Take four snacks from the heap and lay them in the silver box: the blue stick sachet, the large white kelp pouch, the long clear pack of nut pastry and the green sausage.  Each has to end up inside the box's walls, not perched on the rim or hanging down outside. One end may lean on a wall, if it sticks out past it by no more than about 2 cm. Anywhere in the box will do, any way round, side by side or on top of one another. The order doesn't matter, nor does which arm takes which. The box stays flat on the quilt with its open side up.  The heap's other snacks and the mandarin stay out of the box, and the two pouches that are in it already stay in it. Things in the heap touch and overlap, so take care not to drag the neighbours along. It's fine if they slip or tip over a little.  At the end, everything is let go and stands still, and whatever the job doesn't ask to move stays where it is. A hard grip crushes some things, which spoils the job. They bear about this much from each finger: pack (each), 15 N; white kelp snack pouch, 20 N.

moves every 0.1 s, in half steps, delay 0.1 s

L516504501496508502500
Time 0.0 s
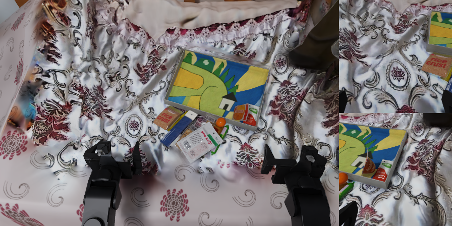C562 R571666311505535593600500495099e575663190 L456665316506535594600499494099e439663196

L530506502494514504500
L558506507490528509500
L581512510487540513500
L589516511485544517500
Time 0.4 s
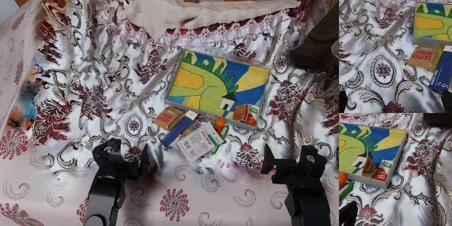C562 R571666311505535593600500495099e575663190 L465667316518541589598501480099e437663200

L591522511483544517500
L591522511483546515500
L589524511483546515500
L585524512483544517500
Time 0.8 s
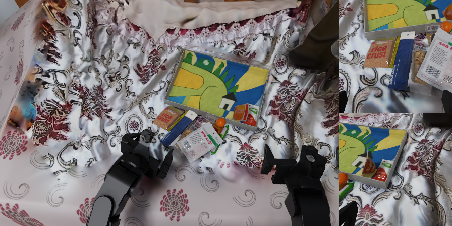C562 R571666311505535593600500495099e575663190 L485670318541554573585506448099e433661214

L589526509481544517500
L587526510483544517500
L583528512483542515500
L565524509485530511500
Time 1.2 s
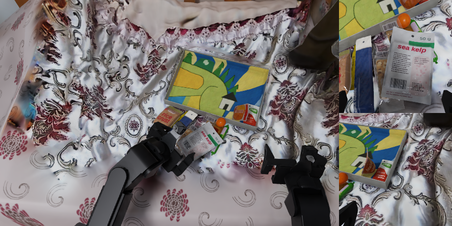C562 R571666311505535593600500495099e575663190 L502674319554567550563507423099e433658231

L550520505488520507500
L532514496494512502500
L516512497
L506506498
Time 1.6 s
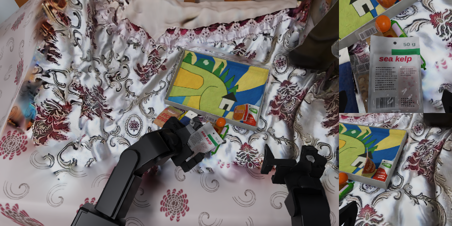C562 R571666311505535593600500495099e575663190 L509676320557572539553504415099e435655241

L508504498
L508502498
L508502498
L506502500
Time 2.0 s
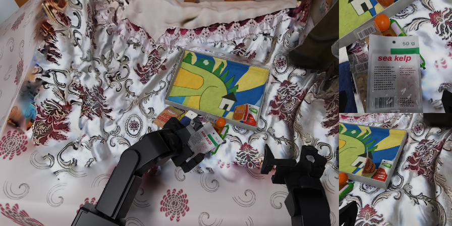C562 R571666311505535593600500495099e575663190 L510677320557573539552504415099e436655241

L504500500
L504498500
L504498500
hold
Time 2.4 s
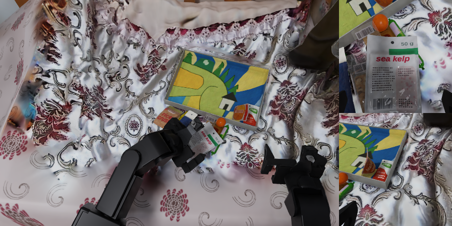C562 R571666311505535593600500495099e575663190 L510677320557573538552504415099e436655241

hold
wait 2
L500512502502498502500
L500526504504498504500
L500542500504500504500
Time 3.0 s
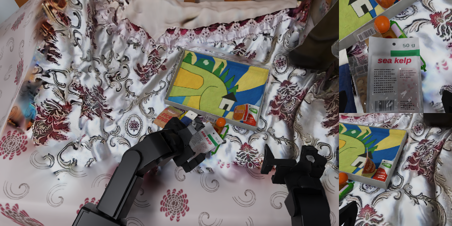C562 R571666311505535593600500495099e575663190 L511677321556572540552506415099e436655241

L498554500504500506500
L494554498502498506500
L494552494502498504500
L495542490
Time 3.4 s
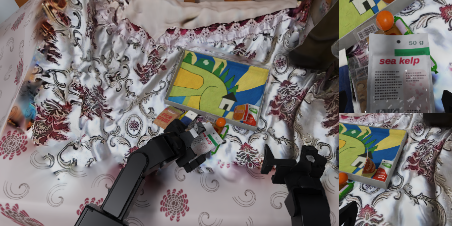C562 R571666311505535593600500495099e575663190 L511683323555571544552512416099e436655241

L495538486496500504500
L493530490
L496522492
L494518492
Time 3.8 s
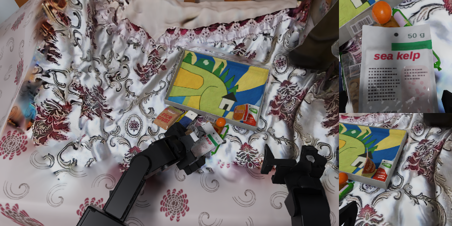C562 R571666311505535593600500495099e575663190 L511688322554571545552514416099e436655241

L494514492
L496512492
L496512492
L496512492
L496512492
L496508494
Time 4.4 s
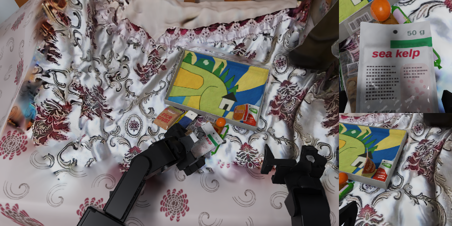C562 R571666311505535593600500495099e575663190 L511689322554571545552514416099e436655240

L496504498
hold
hold
L498500500500500500495
L498500502500500500495
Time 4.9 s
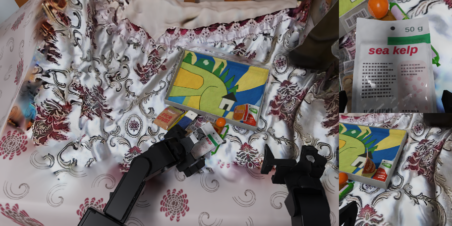C562 R571666311505535593600500495099e575663190 L511690321554572544552513416099e436655240

L498500502500500500494
L500500502500500500494
L500498502502500500494
L500498502502500500494
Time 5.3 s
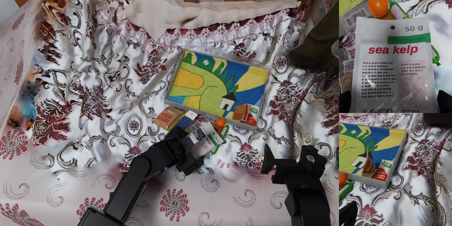C562 R571666311505535593600500495099e575663190 L511690321554572544552513416089e436655240

L500498500500500500494
L502498500500500500494
L502498500500500500494
L500498500500500500494
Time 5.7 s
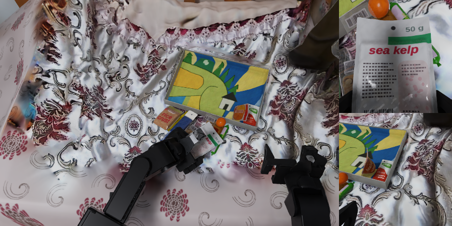C562 R571666311505535593600500495099e575663190 L511690321553572545552513416080e436655240

L500498500500500500495
hold
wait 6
L500486500
L500472500
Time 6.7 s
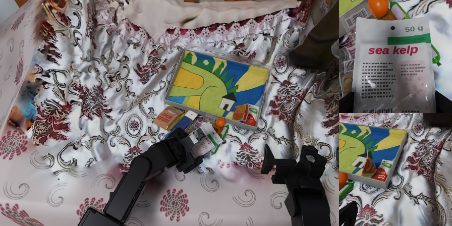C562 R571666311505535593600500495099e575663190 L511690321553572544552513416077e436655240

L506448506
L513428509
L519436523506500496500
L532450530508500494500
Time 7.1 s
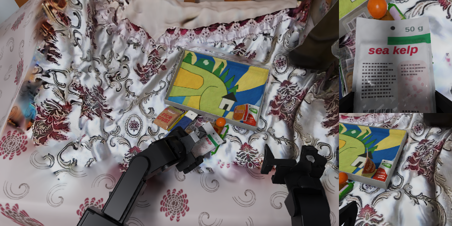C562 R571666311505535593600500495099e575663190 L510685320551575543552512416077e437655240

L527472521504500494500
L514488509
L500498506
L500496506
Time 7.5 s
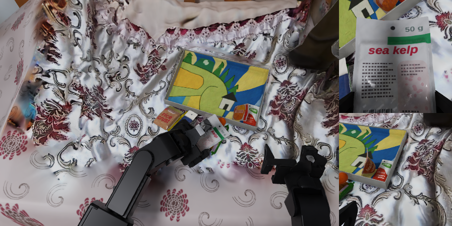C562 R571666311505535593600500495099e575663190 L514680323553572544552513415077e439654243

L500494506
L500494506
L500494506
L500496504
L502496502
hold
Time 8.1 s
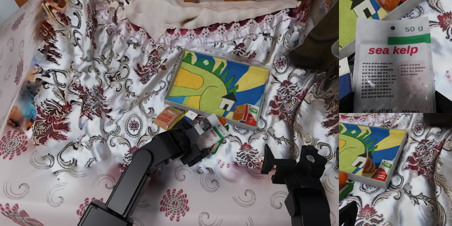C562 R571666311505535593600500495099e575663190 L514680323553572544552513416077e439654243

hold
hold
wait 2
L497500518500492500500
L494500534498486498500
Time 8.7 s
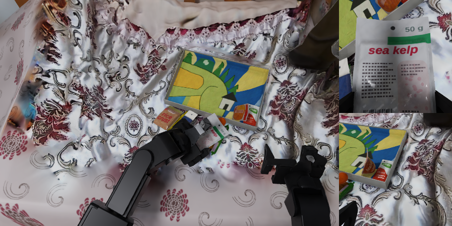C562 R571666311505535593600500495099e575663190 L514679324553572545553513416077e440654244

L489500565496476496500
L482500587496466496500
L481502597494462496500
L485506593492464496500
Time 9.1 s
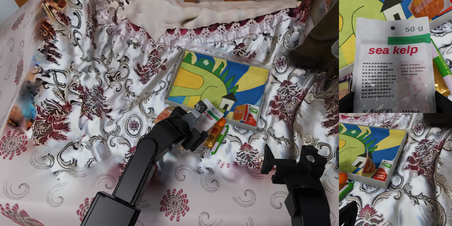C562 R571666311505535593600500495099e575663190 L512678338546571553569509428077e445652249

L483510593492462496500
L481512593492462496500
L481514589490464497500
L481516589490464497500
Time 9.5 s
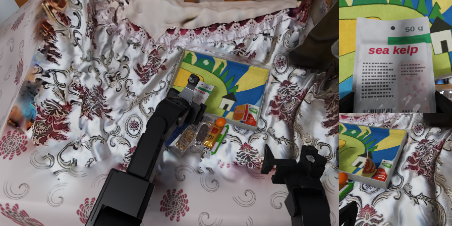C562 R571666311505535593600500495099e575663190 L509678357533572561586503449077e455646259

L484530571492470498500
L487548551490478501500
L491576516490490503500e514454541
L492590496490496503500e508462532
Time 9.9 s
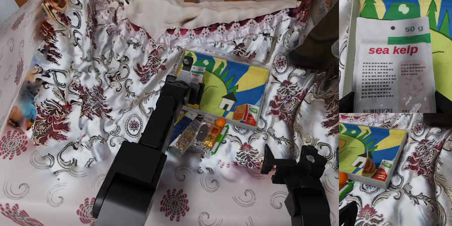C562 R571666311505535593600500495099e575663190 L507680373524572565594498467077e462635271

L485578489492502508500
L485558489492500506500
L496524496498502504513
L504506498500502502513
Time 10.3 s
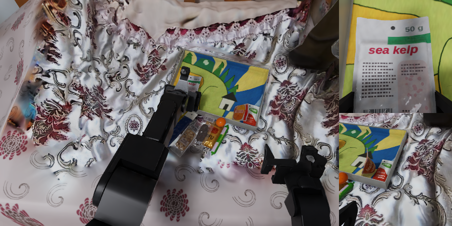C562 R571666311505535593600500495099e575663190 L505692372522574563595498469079e463630275

L502502498500502502508
L500506496
L498504498
L498506496
L498504498
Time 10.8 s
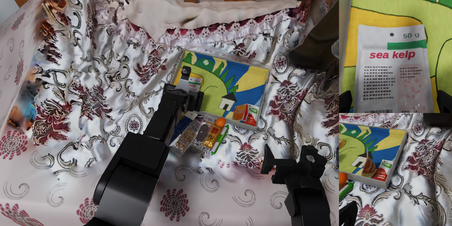C562 R571666311505535593600500495099e575663190 L506692372522574563595498468089e463629276

L498504498
L498504498
L498504498
L498502498
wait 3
L498480500
L498458500
L493420482504506500495
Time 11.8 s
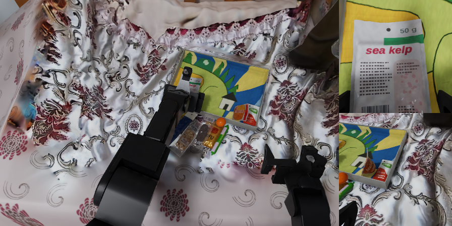C562 R571666311505535593600500495099e575663190 L507691370523576561594498467089e462631274

L472398465502510500495
L452418430500520498486
L447440403498528496489
L442462389496528498483
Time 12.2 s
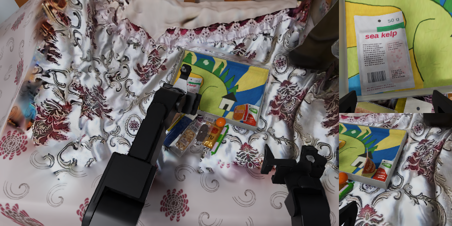C562 R571666311505535593600500495099e575663190 L503679358530580552590495456076e453642263

L440472385494528500489e410542421
L442472393494528500483e412526430
L441478399496528502490
L465508436500516502495
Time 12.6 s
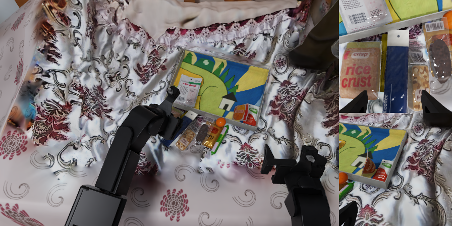C562 R571666311505535593600500495099e575663190 L494677334540584536578490438053e438651249

L479536473
L490526495
L488516497
L488508499
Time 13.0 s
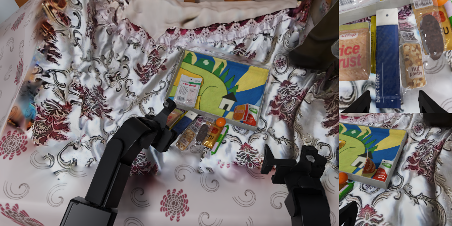C562 R571666311505535593600500495099e575663190 L492679328542583536575490434050e433653243

L488508499
L488508499
L488508499
L490508499
L492506498
L498502498
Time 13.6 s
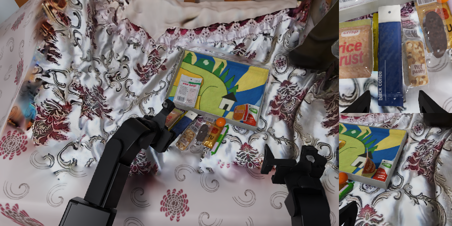C562 R571666311505535593600500495099e575663190 L490680328541584536575491434050e433653243

hold
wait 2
L498512500
L498524500502500498500
L496540498502500496500
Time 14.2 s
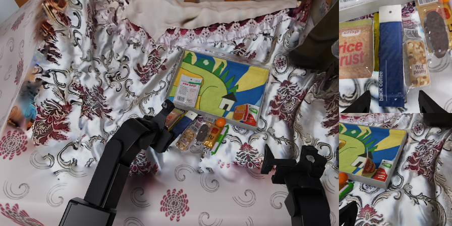C562 R571666311505535593600500495099e575663190 L490681328542583537575491434050e432653243

L494548496
L492546496500498498500
L496538498
L496530496
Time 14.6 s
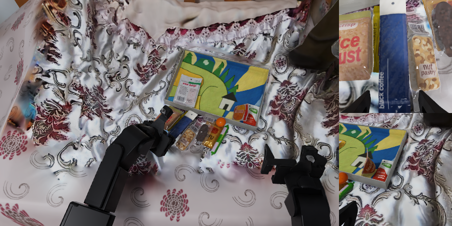C562 R571666311505535593600500495099e575663190 L490688329544581539575491435050e432653241

L498522498
L500514500500500500495
L500510498500500500495
L500506498500500500494
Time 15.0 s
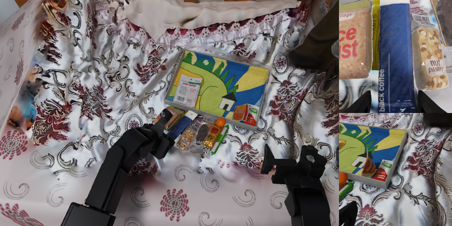C562 R571666311505535593600500495099e575663190 L489692328544581539575491435047e432653241

L500504500500500500494
L500502500500500500494
L500502500500500500494
L500500500500500500494
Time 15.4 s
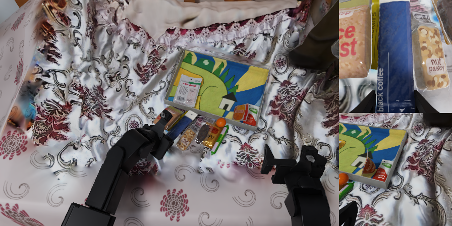C562 R571666311505535593600500495099e575663190 L489692328544581539575491435038e432654240

L500500500500500500495
hold
hold
L500500500500500500507
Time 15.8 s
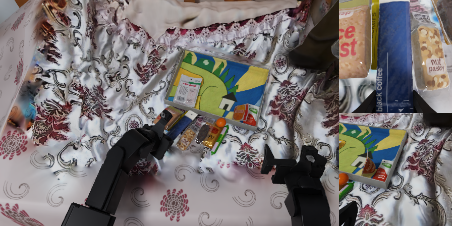C562 R571666311505535593600500495099e575663190 L489692328544581539575491435035e432654240

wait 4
L500484500
L500468500
L502440504
L507416512
L517422527508500496500
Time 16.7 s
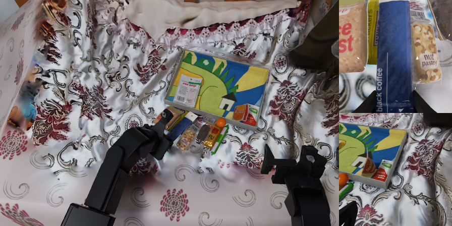C562 R571666311505535593600500495099e575663190 L489689326542584535575490434035e432653241

L526440541508500494500
L522462533506500496500
L521478517
L516490505
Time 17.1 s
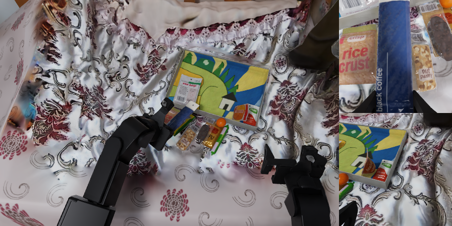C562 R571666311505535593600500495099e575663190 L490681331542582539575493434035e432652244

L516492503
L516490503
L514492501
L504494502
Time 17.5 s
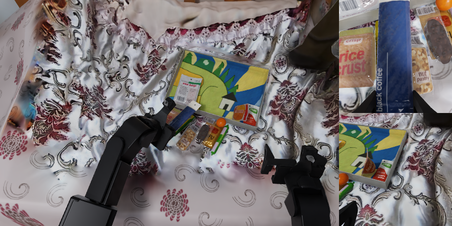C562 R571666311505535593600500495099e575663190 L492680331543582538574492434035e433652244

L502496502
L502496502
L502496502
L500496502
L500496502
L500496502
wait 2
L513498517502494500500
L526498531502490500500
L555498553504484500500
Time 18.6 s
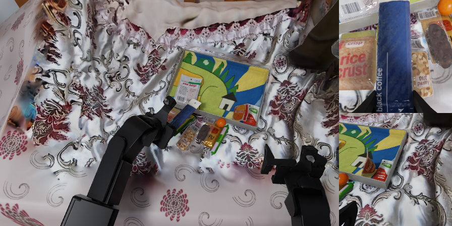C562 R571666311505535593600500495099e575663190 L493680333542581540577492436035e436652246

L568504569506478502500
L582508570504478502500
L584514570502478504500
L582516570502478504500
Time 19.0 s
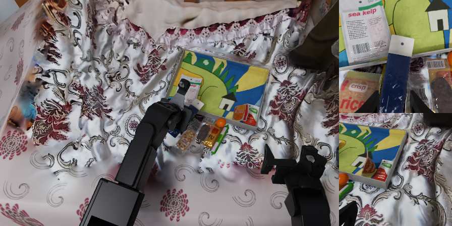C562 R571666311505535593600500495099e575663190 L505677348534578552587495451032e450649255

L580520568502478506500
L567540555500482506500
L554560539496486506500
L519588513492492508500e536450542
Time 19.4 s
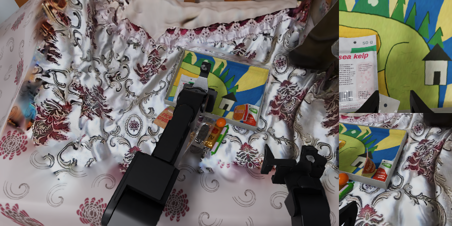C562 R571666311505535593600500495099e575663190 L521677364525574562594497466032e467639267

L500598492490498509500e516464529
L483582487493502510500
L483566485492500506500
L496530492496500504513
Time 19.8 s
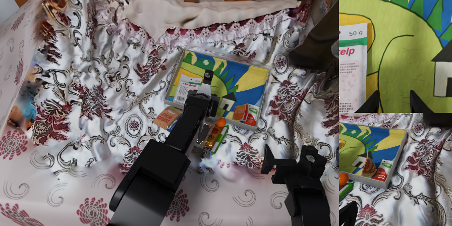C562 R571666311505535593600500495099e575663190 L522690365522576561595498469032e472632273

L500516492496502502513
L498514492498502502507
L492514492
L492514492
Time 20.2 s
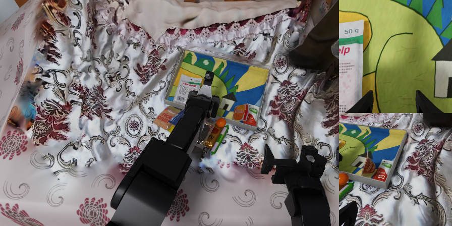C562 R571666311505535593600500495099e575663190 L523691365522576561595498468044e473630273

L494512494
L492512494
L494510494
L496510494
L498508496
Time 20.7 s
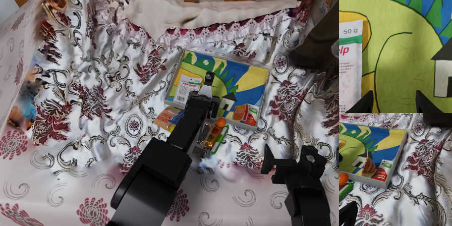C562 R571666311505535593600500495099e575663190 L523692365522576561595499468044e473631273

L498508496
L496508496
L496508496
L496508496
L496508496
L496506496
L496506496
L496506496
L498506496
L496506498
L496506496
L496506498
L498506498
L496506498
L498506498
L498506498
L498482498
L498458498
L477420487502506498500
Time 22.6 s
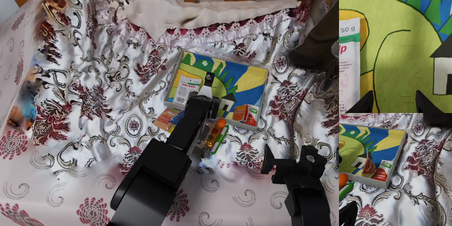C562 R571666311505535593600500495099e575663190 L522692363521579558595498468044e471632272

L459382482504512500500
L422384470508520500500
L408390459508526500500e370538457
L397402443506530500505e361526455
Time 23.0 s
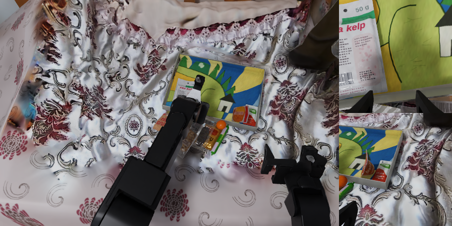C562 R571666311505535593600500495099e575663190 L510686352523585547592497460044e457642263

L391410442508532504505
L405418447508528502505
L417424450506528500500
L449454479510516499500
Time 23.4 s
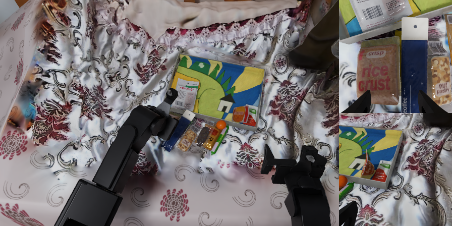C562 R571666311505535593600500495099e575663190 L488681335529589534581496441049e433647253

L474486505514504499500
L513486511510502495500
L515476513508502496500
L517464521510502495500
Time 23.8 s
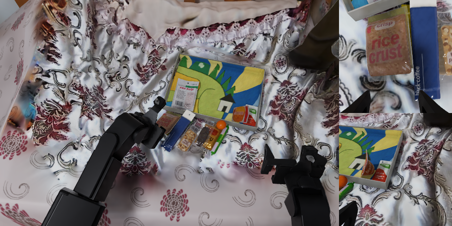C562 R571666311505535593600500495099e575663190 L480683331529589534579498438050e425647248

L517462521510502495500
L517462521510502497500
L517460521510502497500
L517464519510502495500
L517470515508502496500
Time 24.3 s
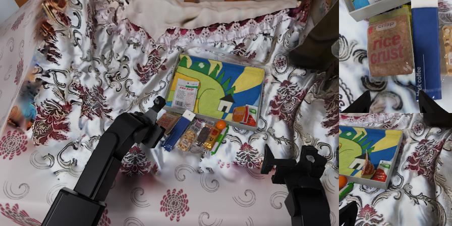C562 R571666311505535593600500495099e575663190 L481682332529589535579499438050e425647248

L512482507
L506490504
L502494502
L500496502
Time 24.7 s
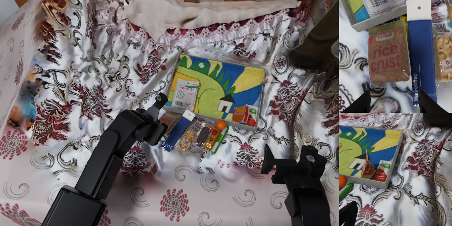C562 R571666311505535593600500495099e575663190 L482679333531588537578499438050e426647249

hold
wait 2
L508502492504498500500
L515508483510496497500
L532518462516496495500
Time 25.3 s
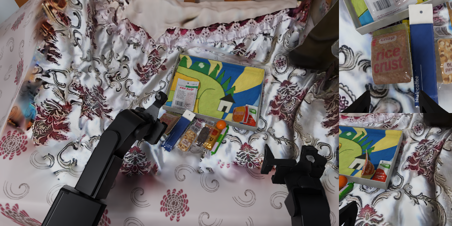C562 R571666311505535593600500495099e575663190 L483678334531586541579501438050e426647248

L537536442516494495500
L537534444512496495500
L534524456508500498500
L521512475
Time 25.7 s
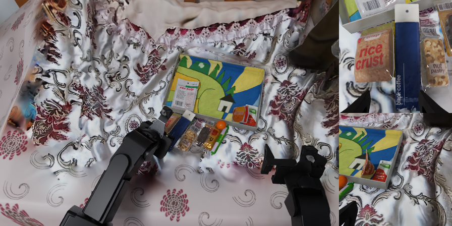C562 R571666311505535593600500495099e575663190 L488682327530580552582506443050e428653239

L511506485
L503510488
L503514488
L503514488
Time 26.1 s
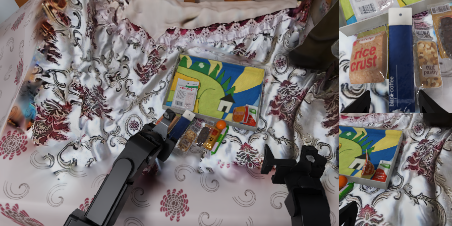C562 R571666311505535593600500495099e575663190 L489681327531578554582507443050e429654238

L503514488
L501512490
L500506494
hold
hold
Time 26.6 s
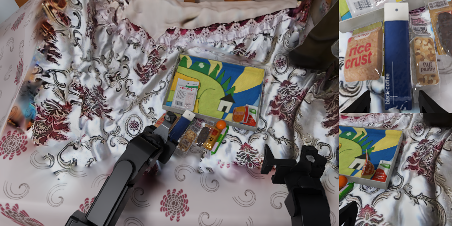C562 R571666311505535593600500495099e575663190 L490682325531579553582506443050e429654237

hold
L498512500502500500500
L498522500
L494538496502500502500
L492546496
L492550494498500502500
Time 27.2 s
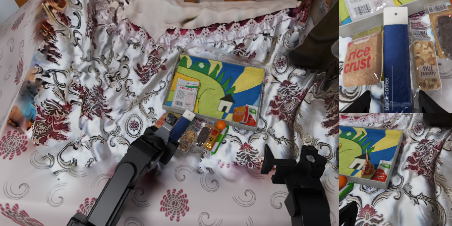C562 R571666311505535593600500495099e575663190 L491684326532576557581508442050e429655236

L492544496
L490534499
L492528498498498504500
L494520498
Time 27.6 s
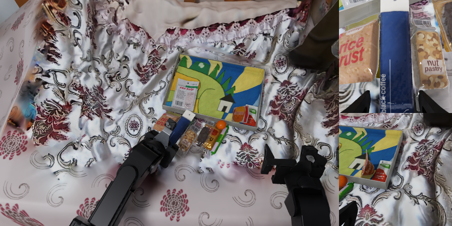C562 R571666311505535593600500495099e575663190 L490690326532576557581509443050e429655235

L498518496
L498514498
L498512498
L498510498
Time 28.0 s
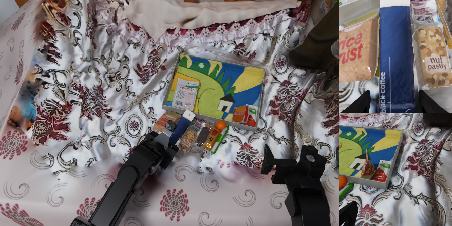C562 R571666311505535593600500495099e575663190 L490691325531576557581510443050e429655234

L498510498
L500508498
L500504500
hold
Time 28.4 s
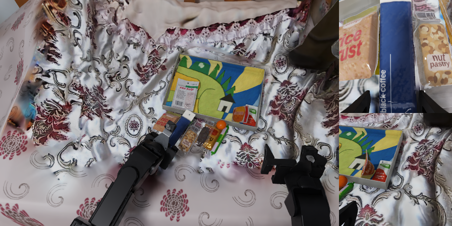C562 R571666311505535593600500495099e575663190 L489693325531576557582510443050e429655234

hold
L502498500500500498495
L502498500500500498495
L500498500500500500494
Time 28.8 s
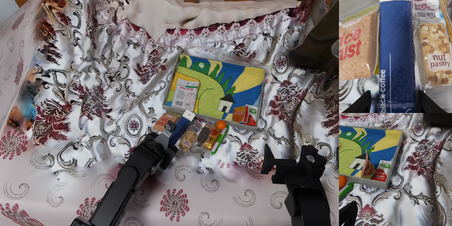C562 R571666311505535593600500495099e575663190 L489693325531576557582509443047e429655234

L498500500500500500494
L500498500500500500494
L498500502500500500494
L498498502500500500494
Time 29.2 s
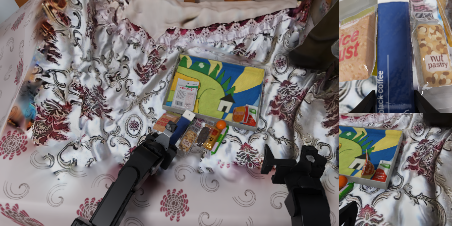C562 R571666311505535593600500495099e575663190 L490693325531576557581509442038e429655234

L496500502500500500494
L496500502
L494500502
hold
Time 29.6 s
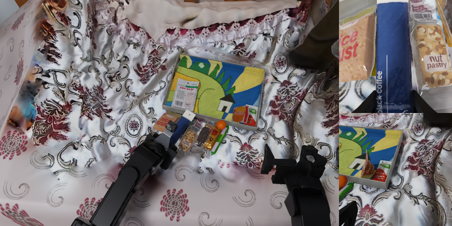C562 R571666311505535593600500495099e575663190 L490693325532576556581509442035e429655234

L498500502500500500507
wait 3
L498484500
L498470500
L502440504
L503414512
L510418532510500497500
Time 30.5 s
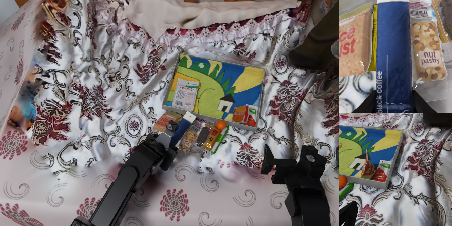C562 R571666311505535593600500495099e575663190 L491690323531579553581507442035e429655235

L516438543510500497500
L511470527
L511486511
L510494501
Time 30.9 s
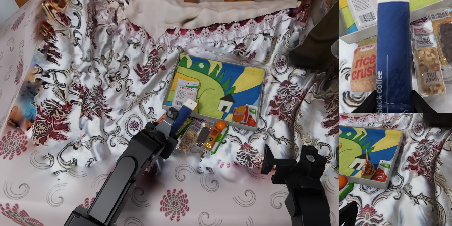C562 R571666311505535593600500495099e575663190 L491680329531577556581510442035e429653239

L512494499
L512494499
L512494499
L508494500
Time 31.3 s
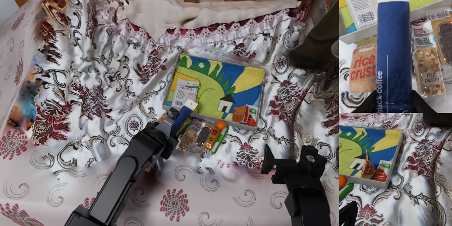C562 R571666311505535593600500495099e575663190 L492680329531577556581510442035e430653239

L504496500
L500496502
hold
L515498519500494500500
L532498534500488498500
L560496567498482496500
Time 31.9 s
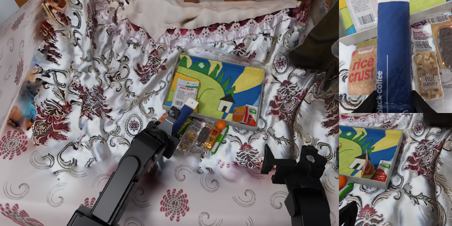C562 R571666311505535593600500495099e575663190 L494680330530577557583508445035e433653241

L573498586496478494500
L581502596494476494500
L579508594492474496500
L571518590490474497500
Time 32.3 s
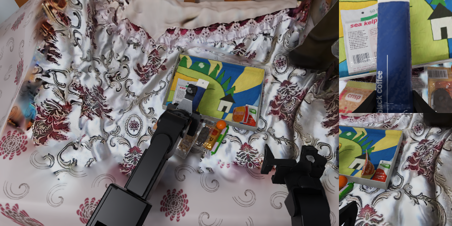C562 R571666311505535593600500495099e575663190 L508678347524576560591503460035e452649254

L567526587490474497500
L539546554492484500500
L515568517490496505500
L488566495490498507500
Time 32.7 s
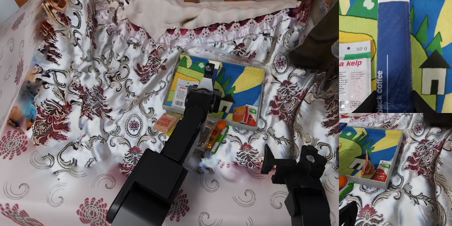C562 R571666311505535593600500495099e575663190 L522679362520576562596498472035e469638268

L480544491490496505500e490492509
L486510501e488494509
L486496509504502508500
L481494513504500506500
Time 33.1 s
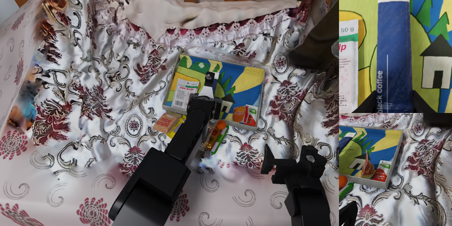C562 R571666311505535593600500495099e575663190 L523688360519580557596496473035e471636269

L481494513504500506500
L484498509
L490500505
hold
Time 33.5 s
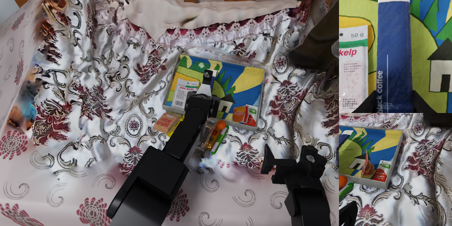C562 R571666311505535593600500495099e575663190 L521687361517579559596499474035e470636269

hold
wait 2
L498518500
L500536500
L498548494
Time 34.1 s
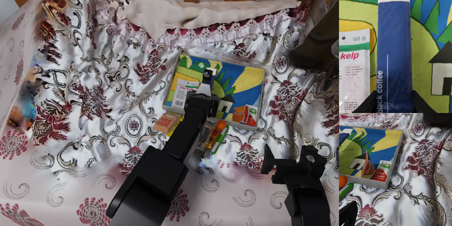C562 R571666311505535593600500495099e575663190 L520687363517577561596500474035e470635270

L503548488494500498500
L511528489494500498514
L516510491496500498510
L518504491496500498505
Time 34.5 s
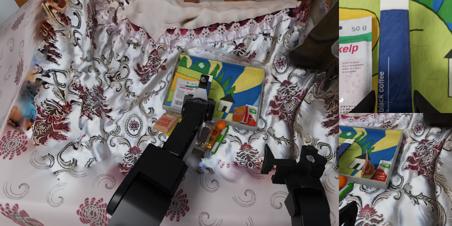C562 R571666311505535593600500495099e575663190 L518693363516578561596501473043e470634271

L515506489
L515506489
L518506491
L516504491
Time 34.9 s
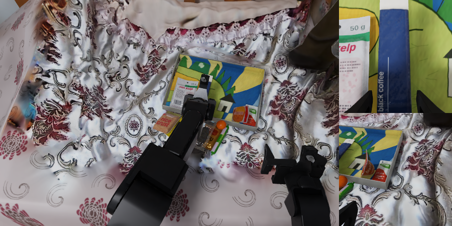C562 R571666311505535593600500495099e575663190 L518693362516578560596501473045e470634271

L510502493
hold
hold
hold
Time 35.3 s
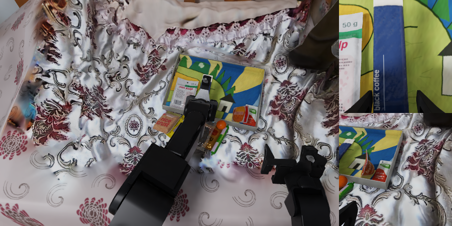C562 R571666311505535593600500495099e575663190 L520694362517579559596500473045e471634271

L500480500
L500460500
L505424486504506500500
L502406466502508502500
L502430430502516504493
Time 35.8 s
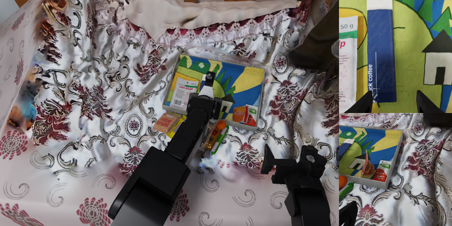C562 R571666311505535593600500495099e575663190 L522685357518582554596498472045e470637268

L513456401500524506493e441550451
L518480379496526508493e443546449
L516484377497528510500
L518486385496526508494
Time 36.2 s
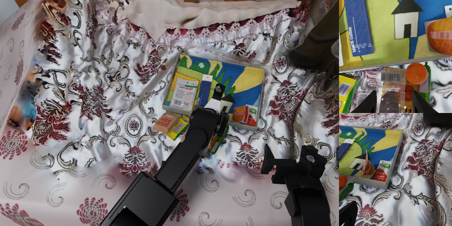C562 R571666311505535593600500495099e575663190 L525679337521586546591500459036e461646259

L518494389496526508500
L508520429500516506500
L496540470502506504500e475508487
L486534493e480498503
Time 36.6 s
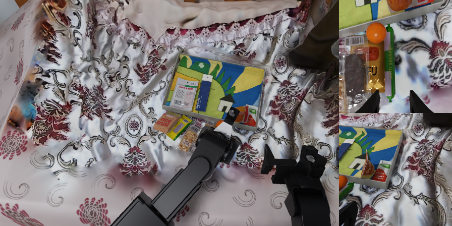C562 R571666311505535593600500495099e575663190 L530679319525588541585500447031e458652251

L482524497498500508500
L484510505
L490508503
L490508503
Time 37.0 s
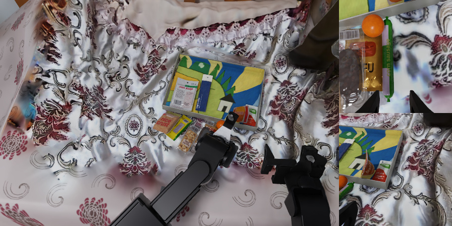C562 R571666311505535593600500495099e575663190 L529682318524588540585501447031e457652251

L490506503
L490506503
L490504505
L494502502
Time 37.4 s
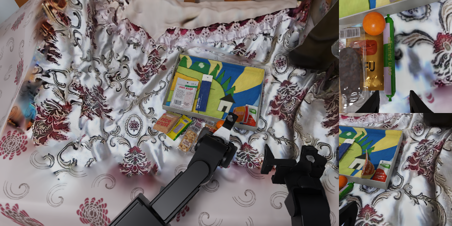C562 R571666311505535593600500495099e575663190 L528683318523589540585502447031e456652251

hold
hold
hold
L498510502502502498500
L496520502504502498500
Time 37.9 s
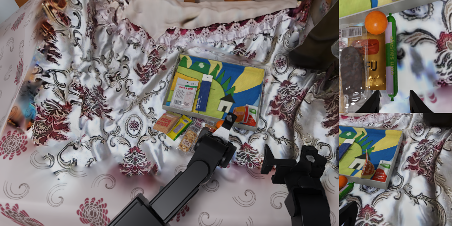C562 R571666311505535593600500495099e575663190 L528683319523588541585502447031e456652251

L490540497502500498500
L490550493502502498500
L491554484
L491552482496500498500
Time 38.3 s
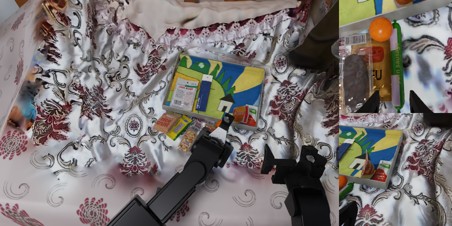C562 R571666311505535593600500495099e575663190 L527687321525585546584504446031e454652250

L497538486
L497532486e490500499
L497526488496500500495e490498503
L496518492498502502495
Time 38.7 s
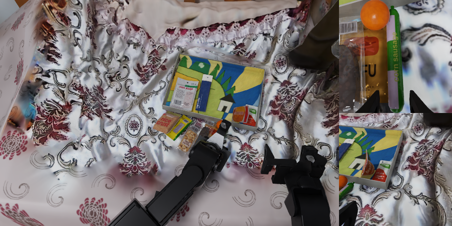C562 R571666311505535593600500495099e575663190 L527693319527585545584502446030e453653249

L498508498498500500493
L500508496498500500493
L502508496498500500493
L500508494498500500493
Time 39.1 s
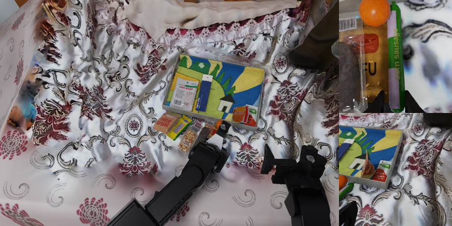C562 R571666311505535593600500495099e575663190 L526694320526585546584503445019e452653249

L500506494498500500493
L500506496498500500493
L500506496498500500495
L500506496
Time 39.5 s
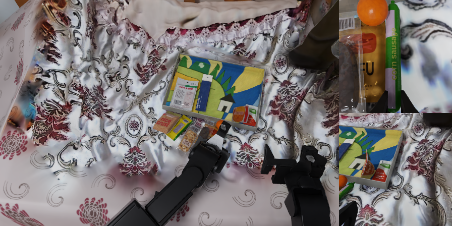C562 R571666311505535593600500495099e575663190 L526694319527585546584503445012e452653249

L500504498
hold
L500502498498500500506
L500502498
L500502500
hold
L500496494
L503490488
L503480478
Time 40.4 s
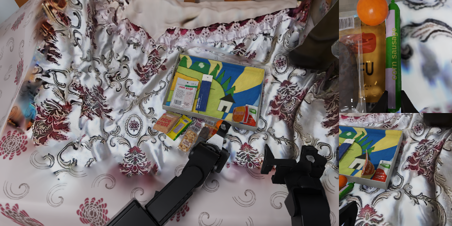C562 R571666311505535593600500495099e575663190 L526694319526586545584503445012e452653249

L503472472
L503446480
L508414494506502496500
L523412521510502493500
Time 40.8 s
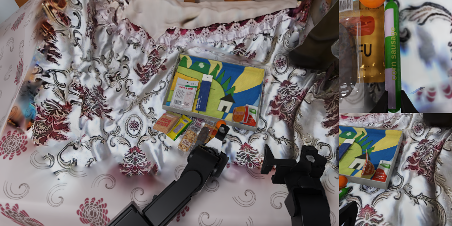C562 R571666311505535593600500495099e575663190 L524691314524588541584502446012e451653248

L530426542512502493500
L524450535510502495500
L523470513506502496500
L518482499
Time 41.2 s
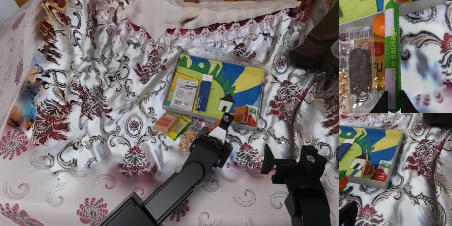C562 R571666311505535593600500495099e575663190 L526682319524586544584504446012e452651252

L516484499
L516484499
L514484499
L508490500
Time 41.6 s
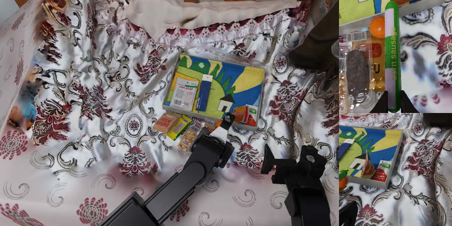C562 R571666311505535593600500495099e575663190 L527681319525586544584503446012e452651252

L504492502
L502494502e496496506
L502494502
hold
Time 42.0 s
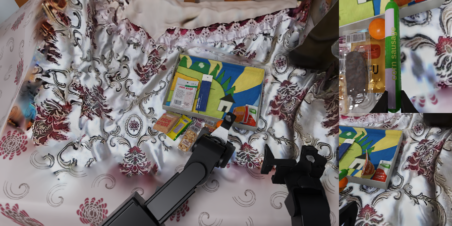C562 R571666311505535593600500495099e575663190 L528681319526586544584503446012e453651252

hold
hold
hold
hold
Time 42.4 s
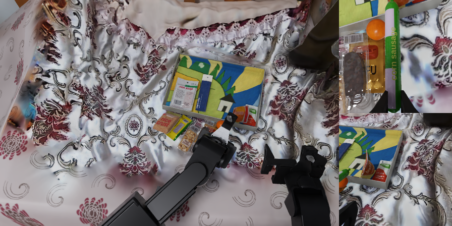C562 R571666311505535593600500495099e575663190 L528681319526586544584503445012e453651253

hold
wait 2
L497500524500498500500
L498500546502496498500
L497502588504492498500
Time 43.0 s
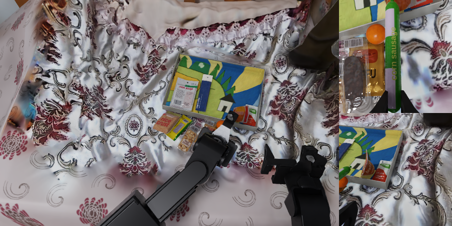C562 R571666311505535593600500495099e575663190 L529679321528584546584502445012e454649255

L498510610502490496500
L502510622502488494500
L504510622500488494500
L499530606498488496500
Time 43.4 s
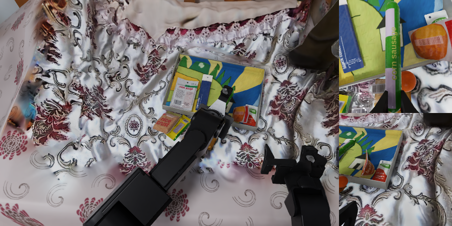C562 R571666311505535593600500495099e575663190 L529678344530580552586501449012e458641265

L497548592498490498500
L496582544492492500500
L492602504488494505500
L497592482488498503500
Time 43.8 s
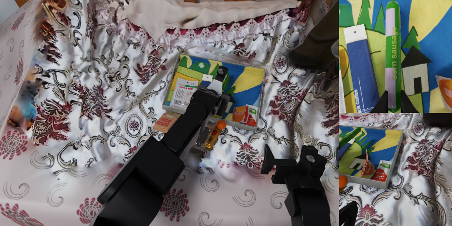C562 R571666311505535593600500495099e575663190 L530683361530576557588501453012e467630275

L499570480488498503500
L503532490494498500514
L510508495496500500514
L512504493498500498509e508492504
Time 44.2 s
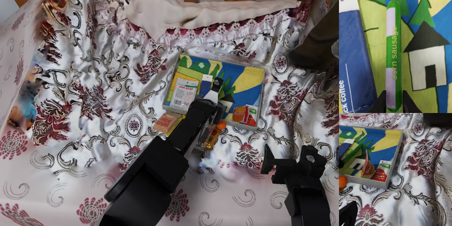C562 R571666311505535593600500495099e575663190 L528694360527580554589501454020e471628276

L514502493
L506508492
L502508494
L506508492
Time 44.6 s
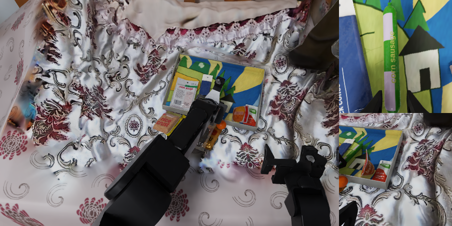C562 R571666311505535593600500495099e575663190 L529693360529579554589500454025e471627276

L504506494
L504506494
L506504494
L504504496
L504504496
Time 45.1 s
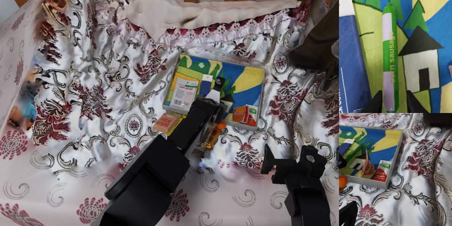C562 R571666311505535593600500495099e575663190 L530693359529579554589499454025e471627276

L500504498
hold
hold
hold
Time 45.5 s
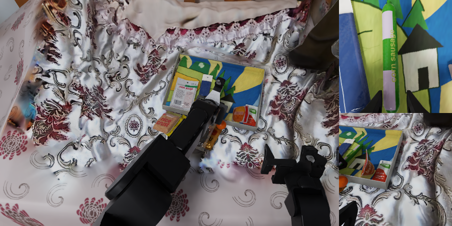C562 R571666311505535593600500495099e575663190 L530694359529579554589499454025e471627276

hold
L500480500
L500458500
L491422486504504502500
L463400478504502506500
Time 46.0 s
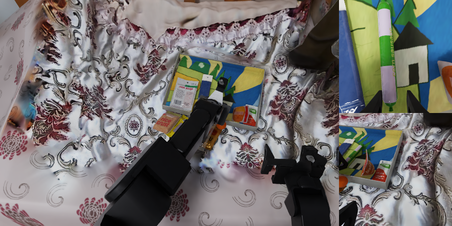C562 R571666311505535593600500495099e575663190 L531690356528582550589498454025e469630275

L433422449507504512514
L426452422505506518514
L427476402503508520517
L425480400503508520510
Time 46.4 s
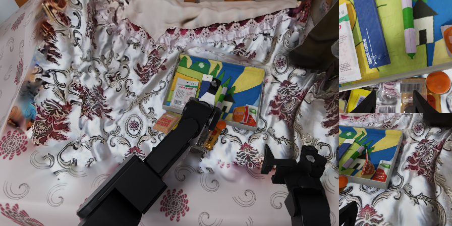C562 R571666311505535593600500495099e575663190 L518681344518586547588507453040e453638268

L425480408503508520515
L425486414503508520510
L453512446503506512506
L477534475
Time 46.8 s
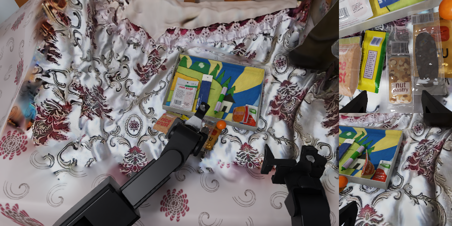C562 R571666311505535593600500495099e575663190 L505680326508589545584518450057e438644259

L488524495
L488512499
L490502503
L488502503
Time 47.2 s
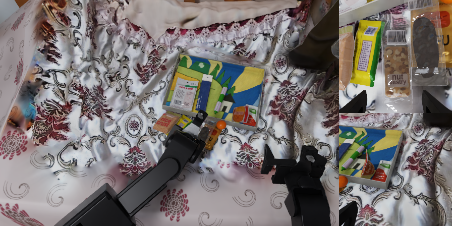C562 R571666311505535593600500495099e575663190 L504684323508588546584519449057e436646256

L488502503
L490502503
L490500503
L490502503
L492500502
L494500502
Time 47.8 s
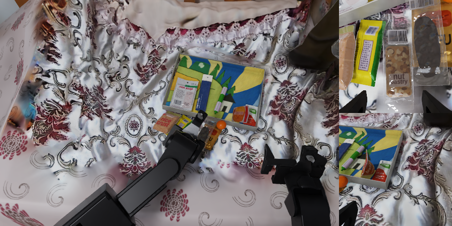C562 R571666311505536593600500495099e575663190 L503684323508588546584519449057e436646256

hold
hold
L498512500504500498500
L496524498506500496500
L493544488504500496500
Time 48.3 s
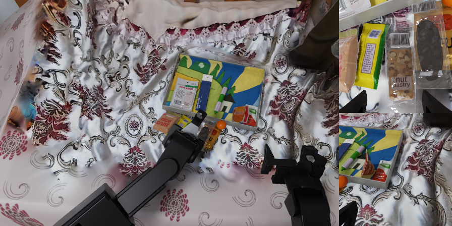C562 R571666311505536593600500495099e575663190 L503684325509587549584520449057e435646255

L491554486506500496500
L491550486506500498500
L491542488504498498500
L496532492
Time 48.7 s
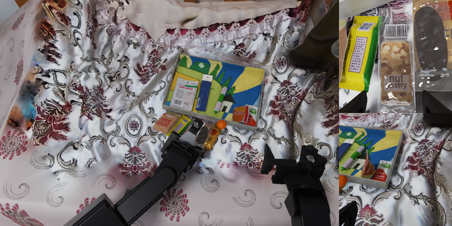C562 R571666311505536593600500495099e575663190 L502692323512583554584520450057e434649251

L498526494500500500500
L500518498500500498495
L502514496498500498495
L502510494498500500495
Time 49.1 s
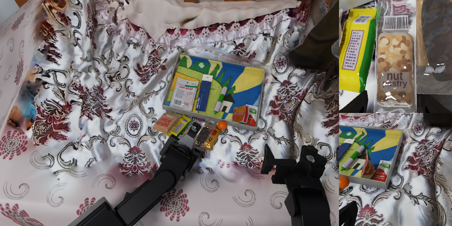C562 R571666311505536593600500495099e575663190 L501696323512582555585520451054e434650250

L504506496498500500495
L506504496498500498495
L506504496498500498495
L506504496498500498495
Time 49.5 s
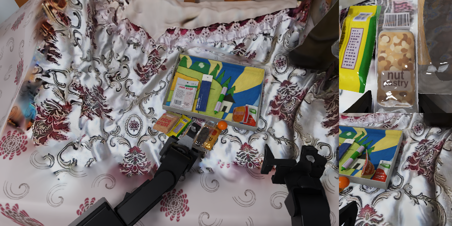C562 R571666311505536593600500495099e575663190 L501696323512583555585521451046e434650249

L506504496500500498495
L504502496500500498495
L502502496498500500495
hold
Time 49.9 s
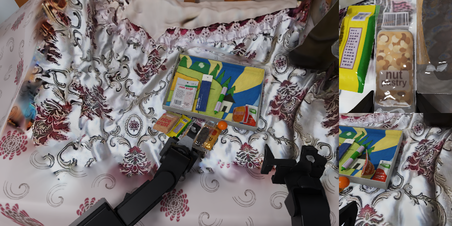C562 R571666311505536593600500495099e575663190 L501697323512582555585520451040e434650249

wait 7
L496498500
L492494500
L488486501
L486482499
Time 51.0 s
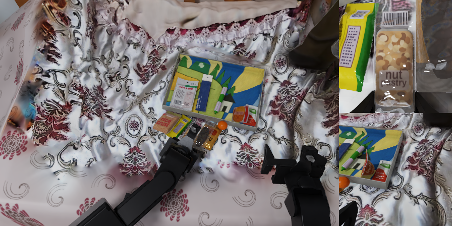C562 R571666311505536593600500495099e575663190 L501697322512583554585520450038e434650249

L484460503
L484438507
L491418518508500498500
L493406528510500497500
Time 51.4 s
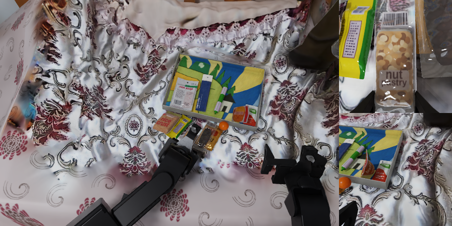C562 R571666311505536593600500495099e575663190 L500692320512585551584519449038e433649249

L504420542510500497500
L511442550510500497500
L506470534506498500500
L503484520
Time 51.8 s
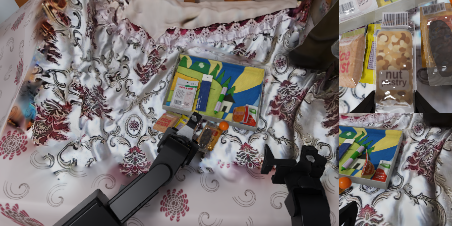C562 R571666311505536593600500495099e575663190 L501682324512584553584520450038e432646253

L505488512
L503488512
L503486512
L503486512
L503486512
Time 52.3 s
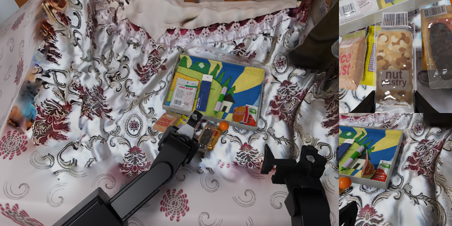C562 R571666311505536593600500495099e575663190 L501682325512584553584520450038e432646254

L501490510
L498494506
hold
hold
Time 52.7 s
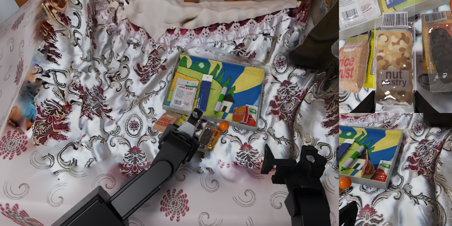C562 R571666311505536593600500495099e575663190 L501680326512583554584520450038e433646255

hold
L499498522500496496500
L500498544500492494500
L502498582497486488500
L505498604495482484500
L498500616493478484500
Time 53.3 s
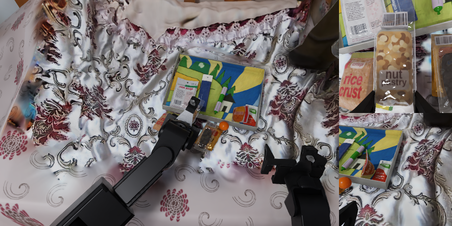C562 R571666311505536593600500495099e575663190 L502679337514582555589514456038e437643259

L494506616491476484500
L492518609491476486500
L493528600489476487500
L491556559490486495500
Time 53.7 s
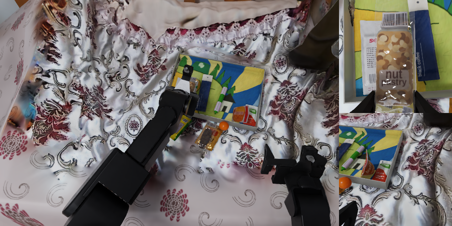C562 R571666311505536593600500495099e575663190 L503677358517581556594503467038e447636270

L487580523492494500500
L486582493492496502500
L487570485490496503500
L496532492496498500521
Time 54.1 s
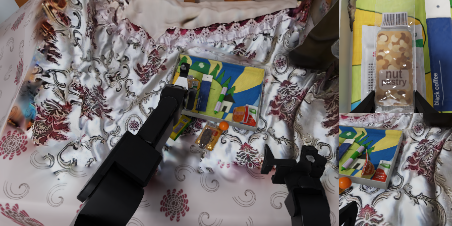C562 R571666311505536593600500495099e575663190 L502688367515582555596500473038e456629277

L506512494496500498521
L506502496498500498512
hold
hold
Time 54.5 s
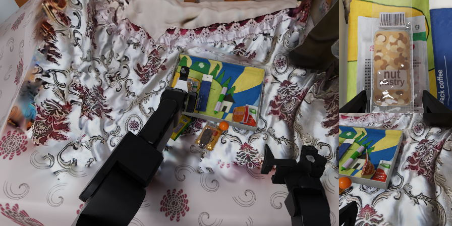C562 R571666311505536593600500495099e575663190 L502691367515583554596500473058e457629277

hold
hold
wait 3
L500484498
L500464500
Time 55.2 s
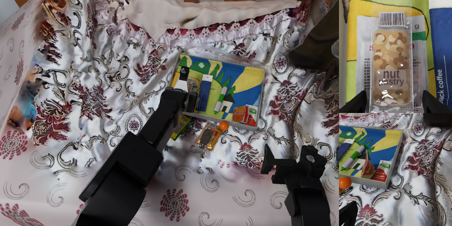C562 R571666311505536593600500495099e575663190 L502691366515584553596499473058e457629276

L498428498
L486408493
L471408475508500502508
L472412457508502502508
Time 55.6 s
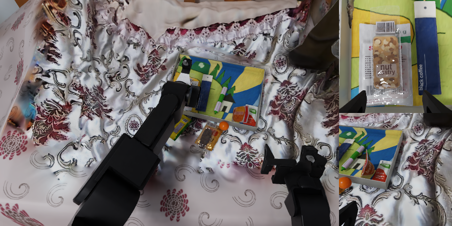C562 R571666311505536593600500495099e575663190 L504678363516585551597498474060e453631275

L482436455508504500508
L486454465508504500500
L487478481
L488492495
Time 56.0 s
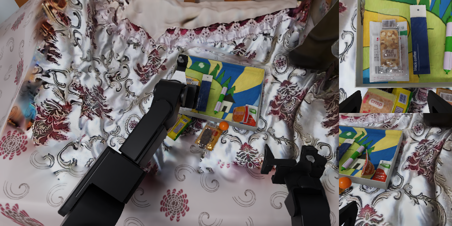C562 R571666311505536593600500495099e575663190 L502666356518583553596497473069e445635271

L484504499
L482508499
L484508499
L484508499
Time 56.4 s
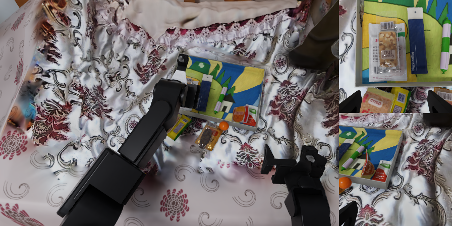C562 R571666311505536593600500495099e575663190 L502665356518583553596497472069e444635270

L488506499
L494504498
hold
hold
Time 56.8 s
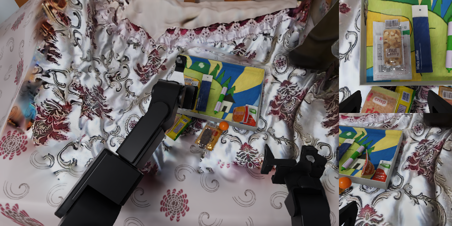C562 R571666311505536593600500495099e575663190 L500666356517583553596498473069e443635270

hold
hold
hold
hold
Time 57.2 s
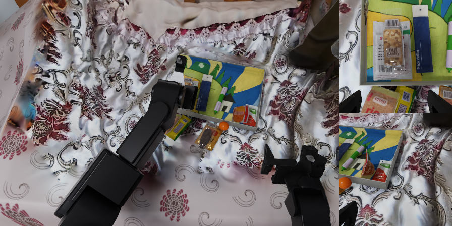C562 R571666311505536593600500495099e575663190 L500666355517583553596498473069e443635270

hold
hold
hold
hold
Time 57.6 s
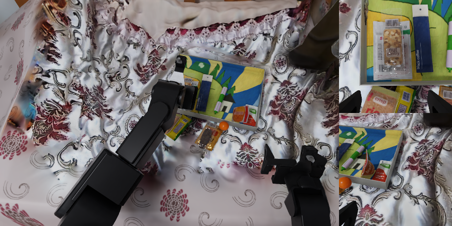C562 R571666311505536593600500495099e575663190 L500666355517583553596498473069e443635270

hold
hold
hold
hold
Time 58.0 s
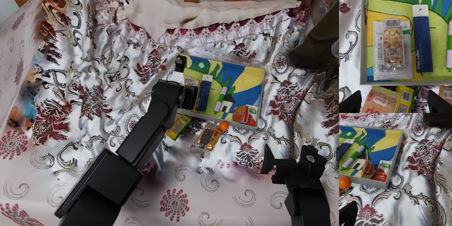C562 R571666311505536593600500495099e575663190 L500666355516583553596499473069e443635270

done
